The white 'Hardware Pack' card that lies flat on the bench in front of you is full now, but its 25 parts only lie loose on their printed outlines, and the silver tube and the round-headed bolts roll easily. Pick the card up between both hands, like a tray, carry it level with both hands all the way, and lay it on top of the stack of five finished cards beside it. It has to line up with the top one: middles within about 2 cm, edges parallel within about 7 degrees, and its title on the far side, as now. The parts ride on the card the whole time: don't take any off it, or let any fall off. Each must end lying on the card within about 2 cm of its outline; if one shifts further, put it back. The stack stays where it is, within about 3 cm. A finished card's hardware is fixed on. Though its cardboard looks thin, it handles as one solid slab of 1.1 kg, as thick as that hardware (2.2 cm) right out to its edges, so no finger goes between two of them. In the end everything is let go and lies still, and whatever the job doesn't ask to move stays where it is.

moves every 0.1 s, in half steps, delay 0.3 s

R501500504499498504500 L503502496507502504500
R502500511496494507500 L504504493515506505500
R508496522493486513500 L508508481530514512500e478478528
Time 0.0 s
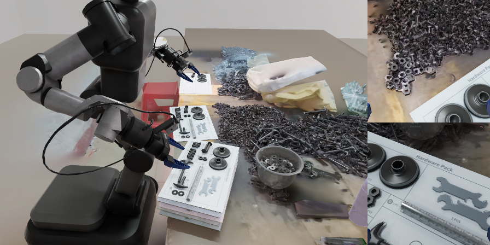C532 R499654441579560514517500401102e385585449 L516653623575555462454502411102e419612602

R508498532493480517500 L509512477543520517500e477468544
R512496543490474520500 L511516464554534523500
R512496549489468526500 L515518458560540526500
R518494563489460526500 L526516450564552527500
R519494567489456526500 L529520447563558529500e591474596
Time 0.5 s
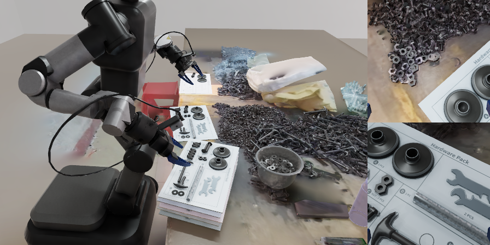C532 R499656446569570519527499404102e389587444 L518655620564571471444519420102e418609609

R520496573493450525500 L534522444560568528500e622464602
R521496576493446523500 L528530442557576532500
R519500575496446522500 L532534445549580530500
R521500580498446518500e650490443 L536534442540584526500e661444541
R519502579502446513500e641482457 L531538449531586519500
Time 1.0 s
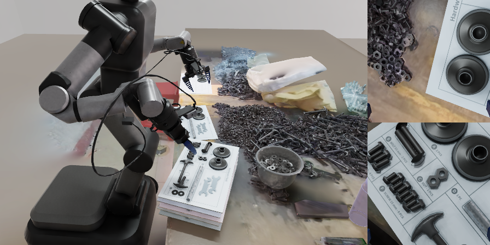C532 R500656462539586532560503420102e410593427 L523662609533594495409530473102e437604626

R516504575500444508500 L532538451524586511500
R516504575502448502500 L528544453517582507500
R519502577503452496500e596498511 L528544453515580505500e566480485
R514502572502458490500e578490508 L523544458513574505500e562478484
R514504564499460485500 L524542464513572505500
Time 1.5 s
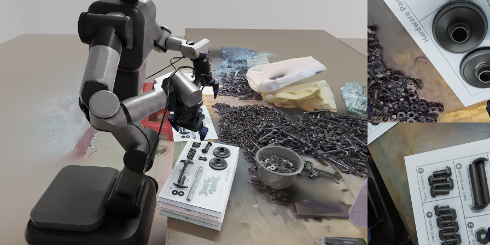C532 R504657482508590543590512457102e443593418 L531671595517598506415511552102e468597631

R510506559499464484500 L520540469513562505500
R511504557499468484500e548494514 L517538469511556504500
R507504546500476488500e546484505 L515530477507548504500
R507504534498478489500 L512526482507540504500e528494483
R506504522497484493500 L506518489505526503500e523492488
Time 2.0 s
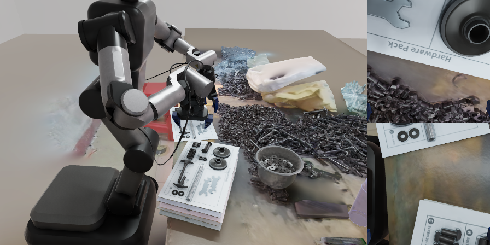C532 R507658499502589546600502492102e459594422 L537682585517598507464500593102e481595626

R502502519499490496500 L504512491504516501500
R501502506e513486497 L503506496502508500500
R500502502e510486492
hold
hold
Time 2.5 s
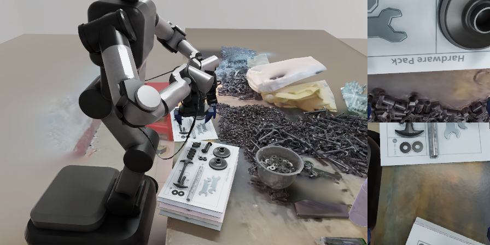C532 R508658506502589546600495506102e466593424 L539687581517598507489495599102e486595622

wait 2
L505510505
L511520508499500504500
L510528512498500508500
L512530511498500508500
L509534508501498506500
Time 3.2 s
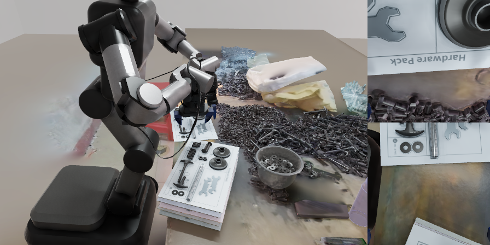C532 R508658506502589545600495506102e467592424 L539689582516598507491495599102e486595621

L505538503501498506500
L498530500
L496518501
L494512501
L489510502
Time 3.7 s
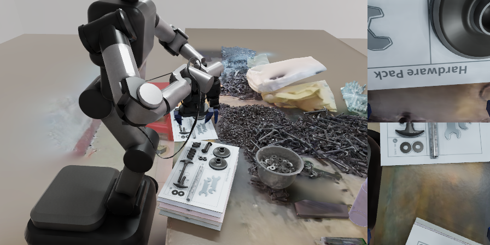C532 R508658506502589545600495506102e467592424 L541697584510599506491495599102e488597616

L489508502
L492506500
L492506500
L492506500
L494504499
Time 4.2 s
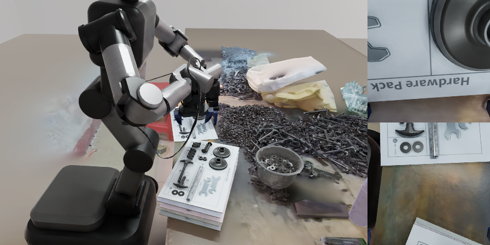C532 R508658506502589545600495506102e467592424 L540699584510599506490495599102e488598615

L494504501
L494504501
L494504501
L494504501
L494504501
L494504501
L494504501
L494504501
L494504501
L494504501
L494504501
L494504501
L488504500
L480504500
L472504498499502504500
L469504500501504506500
L470504498500506508500
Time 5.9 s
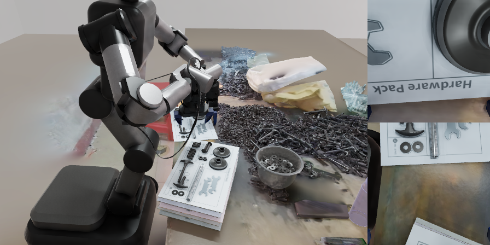C532 R508658506502589545600495506102e467592424 L539700583511599506490495599102e487599615

L468504498500506510500
L482502500500502508500
L495500503
L507484504
L516470503
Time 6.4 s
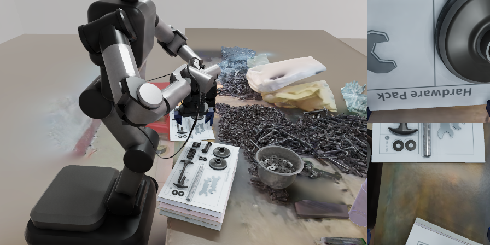C532 R508658506502589545600495506102e467592424 L535699582507600505494495600102e487598617

L516476501
L512488500
L504496503
L504496503
L504496501
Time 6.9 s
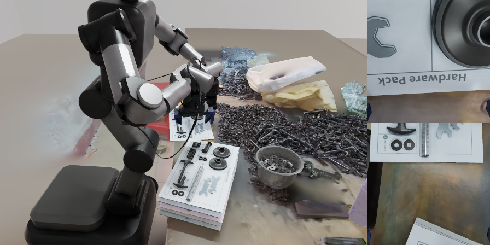C532 R508658506502589545600495506102e467592424 L536696582505600506494495600102e488597617

L502496498
L502498500
hold
hold
hold
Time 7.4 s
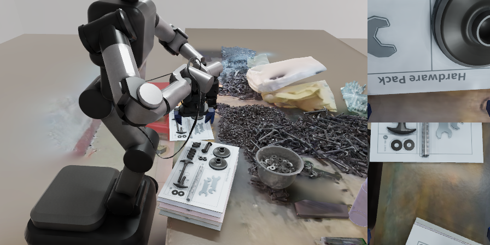C532 R508658506502589545600495506102e467592424 L536696582505600506494495600102e488597617

hold
R497502505 L500488502
R496506511500502498500 L499476504498498498500
R489512524 L487456516493484496500
R481516535501502496500e502510511 L469446531488468498500
R475522544501502496500e503514515 L448450557482450496500
R474528546499502494500 L433458570476440495500
R474536550499504494500 L416474591472428498500
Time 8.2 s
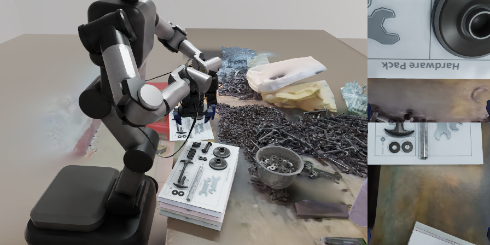C532 R508660509504589545600494504102e467594425 L536689584507600502485499599102e484593623

R469540553501504496500 L411482596467420501500
R470548549501504496500 L403496605466418507500
R473554542501504494500 L403504605463416509500
R474556536501504496500 L408514602465418513500
R478554530500504498500 L411520598466422518500e423478507
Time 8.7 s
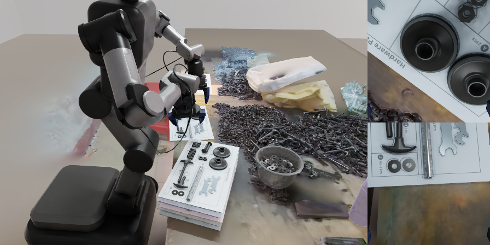C532 R503669520511589544599487500102e465601432 L520680603515597482431523569102e462578644

R483548521498504498500 L426524583468432518500e424516495
R487544516498504498500 L437526569470440516500
R489532512 L458520547479458512500
R493522507500502498500 L471514531486474509500
R497510504 L487508512493488505500
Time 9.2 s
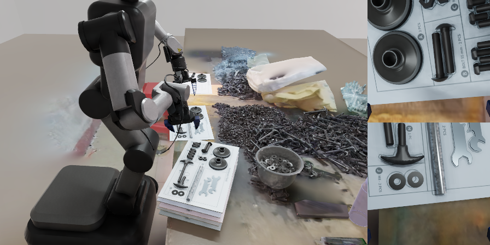C532 R499681527517589543598483496102e459608439 L500683625522591463403524503102e442569648

R496504501 L495504503
hold
hold
hold
hold
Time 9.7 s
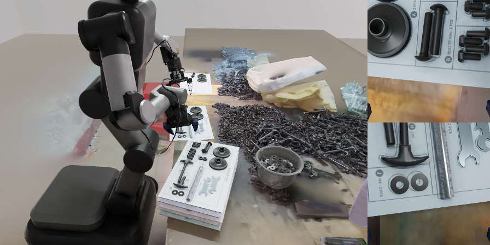C532 R498685528519588543598482495102e457610441 L496685630523589460403518484102e437574646

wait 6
R498516502 L494518501
R493532503 L492534500
R487548502 L495544497
R489552502 L501546496
R491552502 L502546492
R493548503 L502544492
R494538509 L504532489
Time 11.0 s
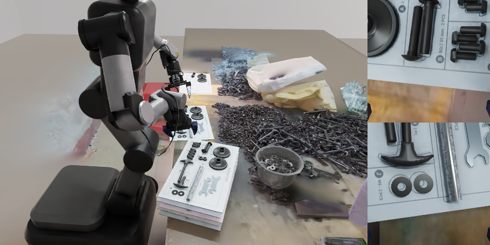C532 R498692529519588543598481495102e455611443 L494692630523589460403518484102e437580644

R496528511 L505524487
R497512516 L507510483
R496502518 L504502480
R498494518 L504496480
R497488524 L503494476
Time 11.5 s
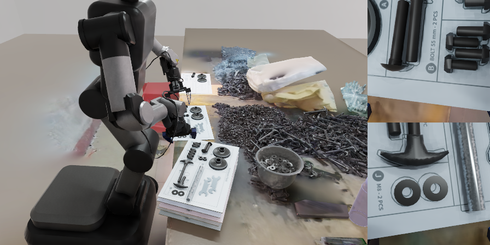C532 R497700531519588543598481495102e455613447 L494701627523589460403518484102e439587641

R493486523 L500492478494502499500
R487484524 L496492479492502498500
R476484526506502501500 L489494482490502500500
R466488526508504502500 L483496482488502500500
R458488528508502502500 L483496484488502500500
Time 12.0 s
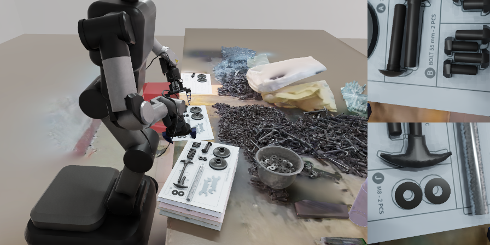C532 R496701531519590540598481495102e454614449 L494701627523589461403519486102e438586641

R453488529508502502500 L481496484488504500500
R456488528506502501500 L481496484488504500500
R458488526506502501500 L481498484487502502500
R468488526508502502500 L487496483490500500500
R474488525508502502500 L495496483490500498500
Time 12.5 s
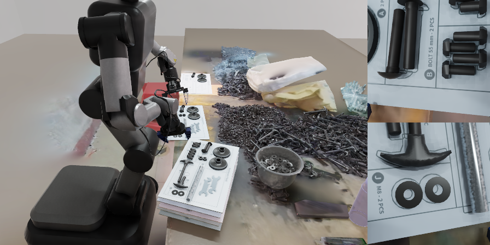C532 R490701532521589540598481492102e448615449 L489700627522587456402519490102e436588640

R487492514506500501500 L500500492492500500500
R491500504506498501500 L502502500494500501500
R503500496 L511502506
R507500487 L516500513
R533500488 L542498513
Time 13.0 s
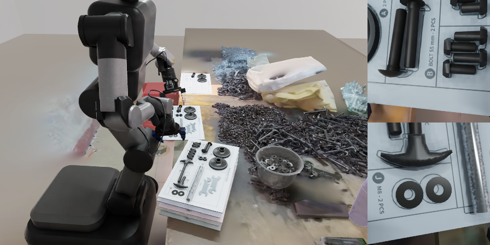C532 R484701533521589540598482490102e444615449 L485701628521585452402518490102e436590639

R558500493 L566498507
R568498497 L571498500
R559498500e530500512 L562498498
R535500501e512502511 L535498497
R515500499 L515498497
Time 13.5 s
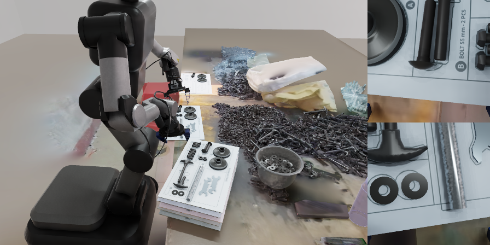C532 R491701531520588542598482491102e448614447 L493701630521584451402518489102e443593638

hold
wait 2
R501502504 L501502494
R502502511 L502502490500498500500
R501500516 L499500485
R501496516 L497500485
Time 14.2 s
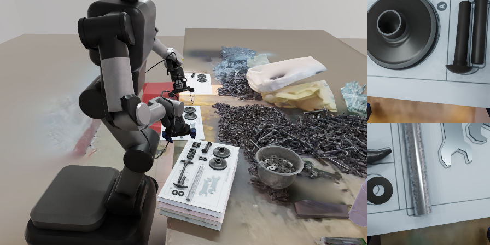C532 R496701532520588542598482491102e452614449 L499701629521584451402518489102e447594637

R498494518 L498498481
R499492524 L497498477
R500490522 L500496478
R498490522 L502492478494500501500
R498488522506498499500 L502490478493500505500
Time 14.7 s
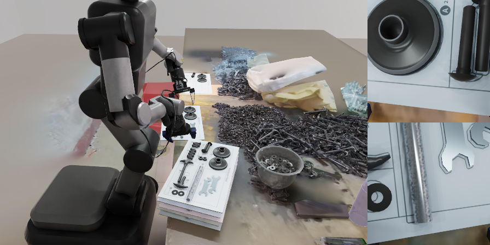C532 R497701533520589540598482491102e452615451 L500701628522585453402519489102e446593638

R498488522506498499500 L502488478492500511500
R498488522506498499500 L505488476493502515500
R498488522506500499500 L506488479493500515500
R498488522506500499500 L506488479491502514500
R498488522506500499500e513498498 L504490478491502514500
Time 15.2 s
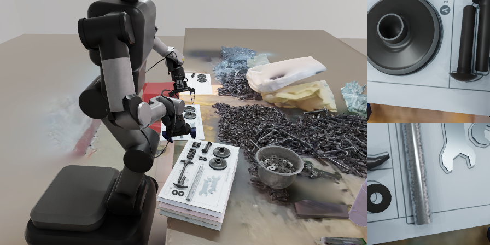C532 R497702533520590539598482491102e452615452 L499700628518586453402514488102e447592639

R497488524506498499500e515496499 L507492475494510511500
R499488524506496499500 L506492473494516509500
R502484523508498502500 L508492473495518505500
R503478523508500500500 L508494473494516501500
R504476521507500504500 L505496476494510499500
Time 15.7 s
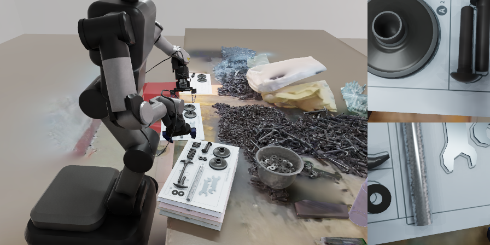C532 R497702533520590539598481492102e454615451 L499699627505587451400501493102e454591639

R503476523511500508500 L500498480496504499500
R509476524514498511500 L498498481
R511476525518500512500 L498498481494502501500
R514476523518500512500 L500496482494502501500
R514478521514498511500 L500496478494502501500
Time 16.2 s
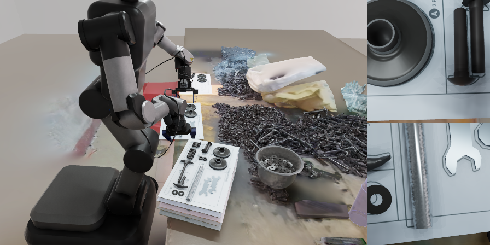C532 R495701533514590541599488492102e456614450 L500698626500587451400501501102e458592638

R514480521511494506500 L500496478494502501500
R513482525511492504500 L500496478494502501500
R511484525508492502500 L500496478494502501500
R512486523507494497500 L498496479494502501500
R507482524507496497500 L498494479494500501500
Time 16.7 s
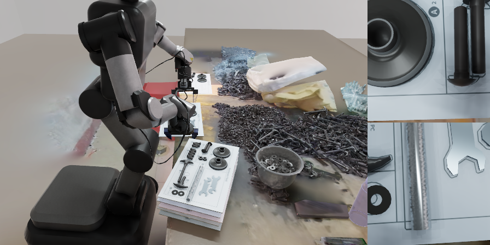C532 R495699534502587549600500495102e462611448 L500698626500587451400501501102e458592638

R505480524506498499500 L498492481494498501500
R505474524506496499500 L500484482494498501500
R505468526506496499500 L502480482494496499500
R503470525507498497500 L504482482494498499500
R503472523506500499500 L504486482494498501500
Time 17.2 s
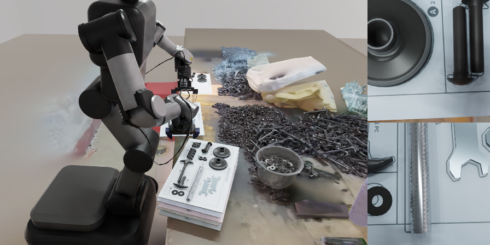C532 R496698534499587549600501500102e465610448 L499698626500587451400500500102e457591638

R503478523506500499500 L504488480494498501500
R503482523506500499500 L506492481
R502484523508500500500 L506494481
R502484523508500500500 L506494481
R502484523507500497500 L506494481
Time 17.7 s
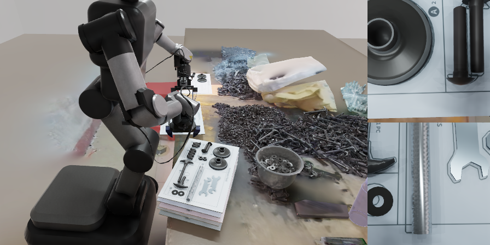C532 R496696535499587548600501501102e467609448 L499696626500587451400500499102e456589640

R502484523506500499500 L506494481
R502484523506500499500 L506494481
R500486522506500499500 L506494481
R502486523506500499500 L506494481
R502486523506500499500 L506494481
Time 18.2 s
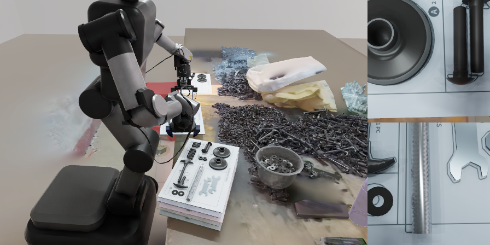C532 R497696535499587549600501501102e467609448 L499696626500587451400500498102e456589640

R502486523506500499500 L506494481
R502486523506500499500 L506494481
R502486523506500499500 L506494481
R506480522506500499500 L512488480
R512474523506500499500 L517484479
R525460517506500499500 L532470474
R534450513506500499500 L543460470494502499500
R545440501507502497500 L556450456495504497500
R547436491509502498500 L558444446495504497500
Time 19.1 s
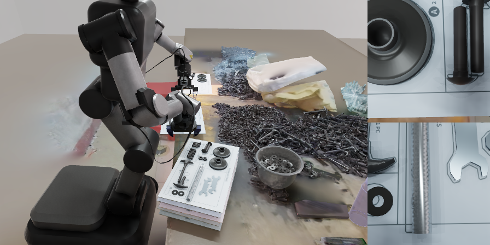C532 R498694534498587549600501501102e468608447 L500694626500587451400499498102e456588640

R550432475507502497500 L565438432495504497500
R551428468507504497500 L568436424494506499500
R551428457507504497500 L571436412494506499500
R549428451507504497500 L568436406494506499500
R543434441505504497500 L562438394493508496500
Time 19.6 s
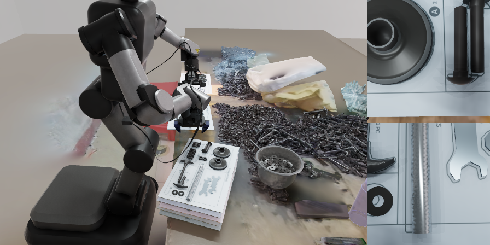C532 R508683526499587549600501499102e472603441 L512683618499587451400499500102e461583643

R537438438507506497500 L559440390493510496500
R524448431507506497500e473470450 L551450382492510498500e541518478
R517458424505506497500 L543458376492510498500e540526471
R500472418504508499500 L529468369492510498500
R490480418506508499500 L521476367493510496500
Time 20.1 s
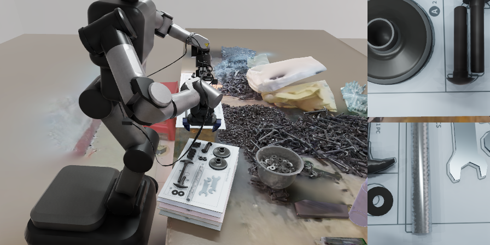C532 R518670507502587549600501494102e472593428 L526670599497587452400499504102e470580641

R483490415506508499500 L511484365492510498500
R481492414504508499500 L509484363492510498500
R479492412504508499500 L508482359492512498500
R477492410504510499500 L508482359492512498500
R478494408504510499500 L507480356492512498500
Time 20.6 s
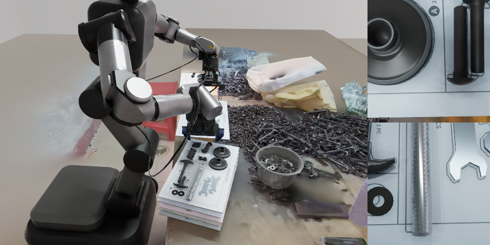C532 R517666482506587549599500488102e460584415 L531668572494587452401499511102e480586633

R477494410506508501500e451476482 L507480356492510498500e544532425
R481496412506508501500e456482487 L506480360492510498500e543530421
R481496414504510499500 L505480362490510500500
R480498418504510499500 L505482366492510500500
R481500423504508499500 L502486370492508500500
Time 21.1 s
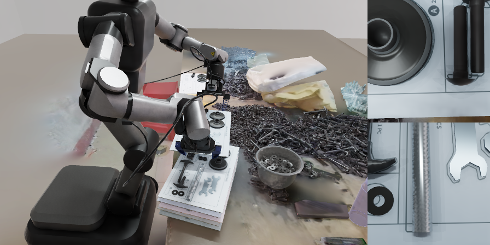C532 R512666455510586549598500481102e448574407 L533667544490588453402499519102e490593618

R484502429506508501500 L503486376492508498500
R485504432506508501500 L504488380492508498500
R488504440506508499500 L504488389492508498500
R488506447506506499500 L501490394492508500500
R491506455506506499500 L501490406494506501500
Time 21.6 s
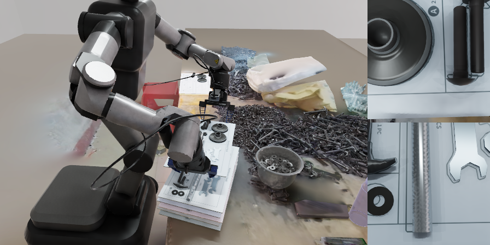C532 R507667431514586549597499474102e442571406 L534668518487587453403499526102e499597598

R495504462504504499500 L499488412494504501500
R499502473506504499500 L501490427494504499500
R502500482506502499500 L501490435494504499500
R505500495 L500488449494502501500
R505498503 L499484457492502500500
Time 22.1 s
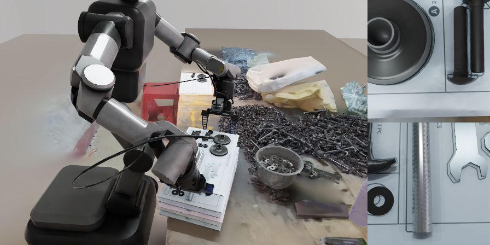C532 R503670414516586548595500469102e442573406 L534670500484587454405499531102e503596581

R506498511 L497484467492500500500
R505496515 L496482471494500501500
R506496520 L497482475494500501500e507490495
R506496520 L495482474494500501500
R506496520 L495482474494500501500
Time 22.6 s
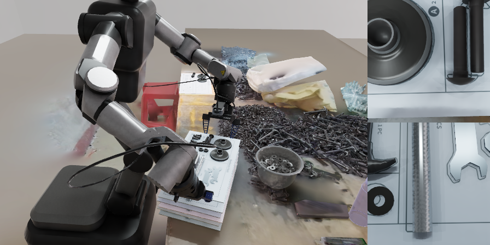C532 R502671410516586548595500468102e443575407 L535671495484587454405500532102e503595574

R506496520 L495482474492500500500
R506494520 L497480475492500500500
R506494520 L495482474491500502500
R506494520 L495482474493500503500
R506494520 L495482474494500501500
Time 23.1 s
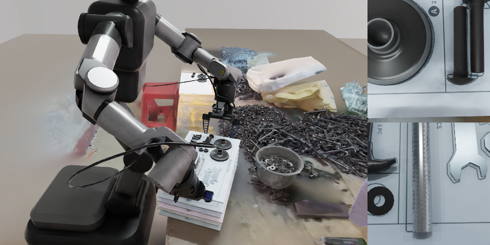C532 R502671410516586548595500468102e444575407 L535671495484587454405500532102e504594574

R506494520 L495482474494500501500
R506496520 L495482474492500500500
R506496520 L495482474492500500500
R506496520 L495482474493500503500
R506496520 L495484474493500503500
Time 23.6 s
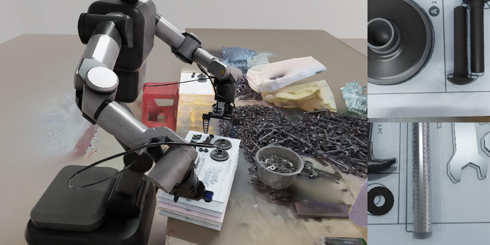C532 R502671409516586548595500468102e444575407 L535671495484587454405500532102e504594574

R506494520 L495482474494500501500
R506494520 L495480474492500500500
R506494520 L495482474492500500500
R506496520 L495484474491500502500
R506496520 L495484474493500503500
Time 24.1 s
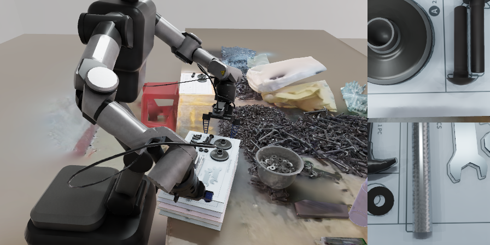C532 R502671409516586548595500468102e444575407 L535671495484588454405500532102e504594574

R506494520 L495482476494500501500
R506494520 L495480474494500501500
R506494520 L495482474492500500500
R506496520 L495484474492500500500
R506496520 L495484474494500501500
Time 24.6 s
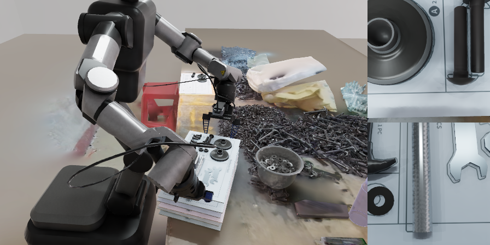C532 R502671410516586548595500468102e444575407 L535671495484587454405500532102e504594574

R506494520 L495484474493500503500
R506494520 L495482474493500503500
R506496520 L495482474492500500500
R506496520 L495480474492500500500
R506494520 L495482474494500501500
R506494520 L495482474494500501500
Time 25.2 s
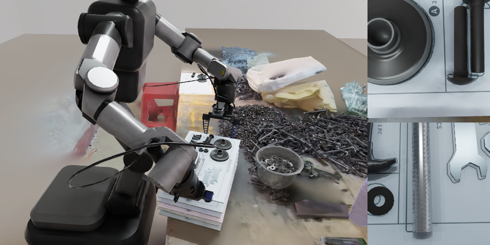C532 R502671409516586548595500468102e444575407 L535671495484587454405500532102e504594574

R506496520 L495482474494500501500
R505498517 L496486479494500501500
R503502515 L496490481492502500500
R500502510 L495494487492502500500
R496502507 L493496493493500503500
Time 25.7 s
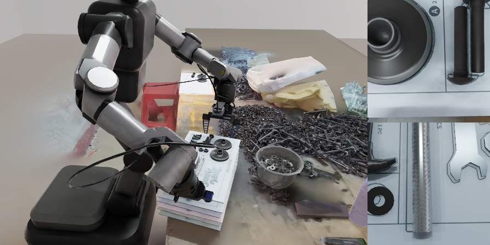C532 R502671409516586548595500468102e444575407 L535671495484587454405500532102e504594574

R499500504 L497496495
R500500500 L503496496
R502500498 L504496499
R501500496 L505500507
R501498496 L504502511e508490512
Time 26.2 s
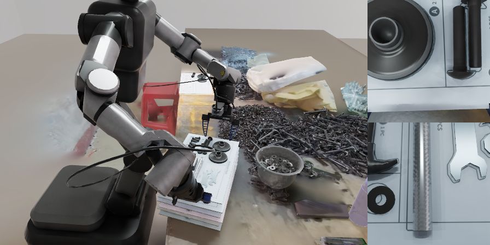C532 R501672409516585550595500468102e444576407 L535672495484586452405500533102e503594575

R501496496 L504500511e508490512
R499490494 L506492509
R499484494 L505482505
R499474496 L504472503
R498470500e489464485 L504466501
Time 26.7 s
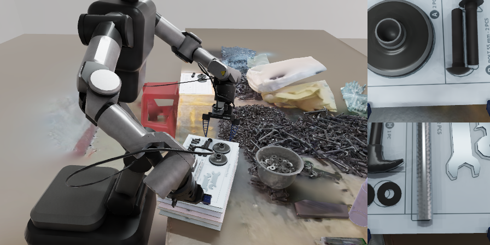C532 R501672408517585551595500469102e445576408 L535672496483586451405500532102e504593577

R500450502e483448482 L503446496
R495436503 L501428494
R503422513 L497414485
R508416520 L492410480
R511424527 L485418473
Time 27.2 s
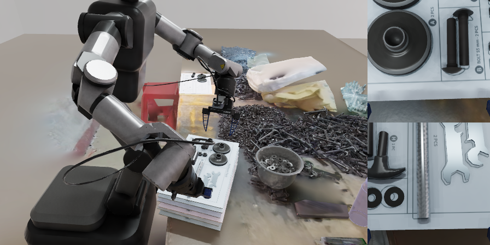C532 R501662408517584551595500468102e443568405 L535663497483586451405499532102e506591580

R512434531 L484428468
R511454529 L485450474
R508470522 L488464477
R502486513 L492482488e509480498
R501496504 L499492494e508484500
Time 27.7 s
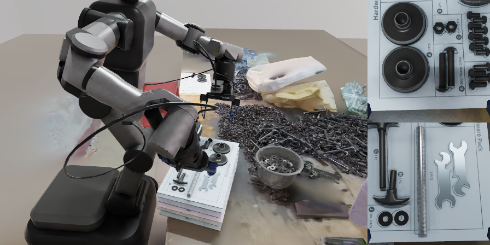C532 R505644413517585551595500468102e439553402 L531645491483586451405500532102e510584582

R498500502 L504500503
hold
hold
hold
hold
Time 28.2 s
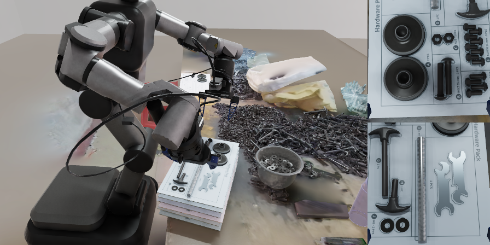C532 R505641416517585551595500469102e439550402 L530642489483586451405500532102e511582581

hold
hold
hold
hold
hold
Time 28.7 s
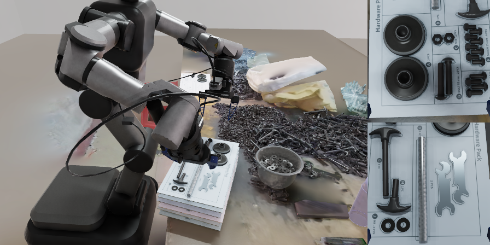C532 R505641416517585551595500469102e439550402 L530641489484586451405500532102e511582581

hold
hold
hold
hold
hold
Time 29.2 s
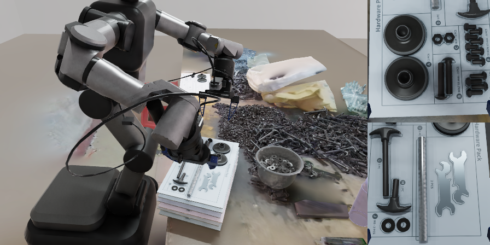C532 R505641416517585551595500469102e439550402 L530641489484586451405500532102e511581581

hold
hold
hold
hold
hold
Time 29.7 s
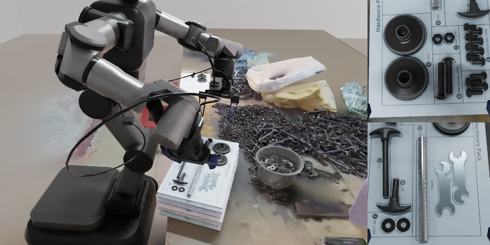C532 R505641416517585551595500469102e439550402 L530641489484586451405500532102e511581581

done
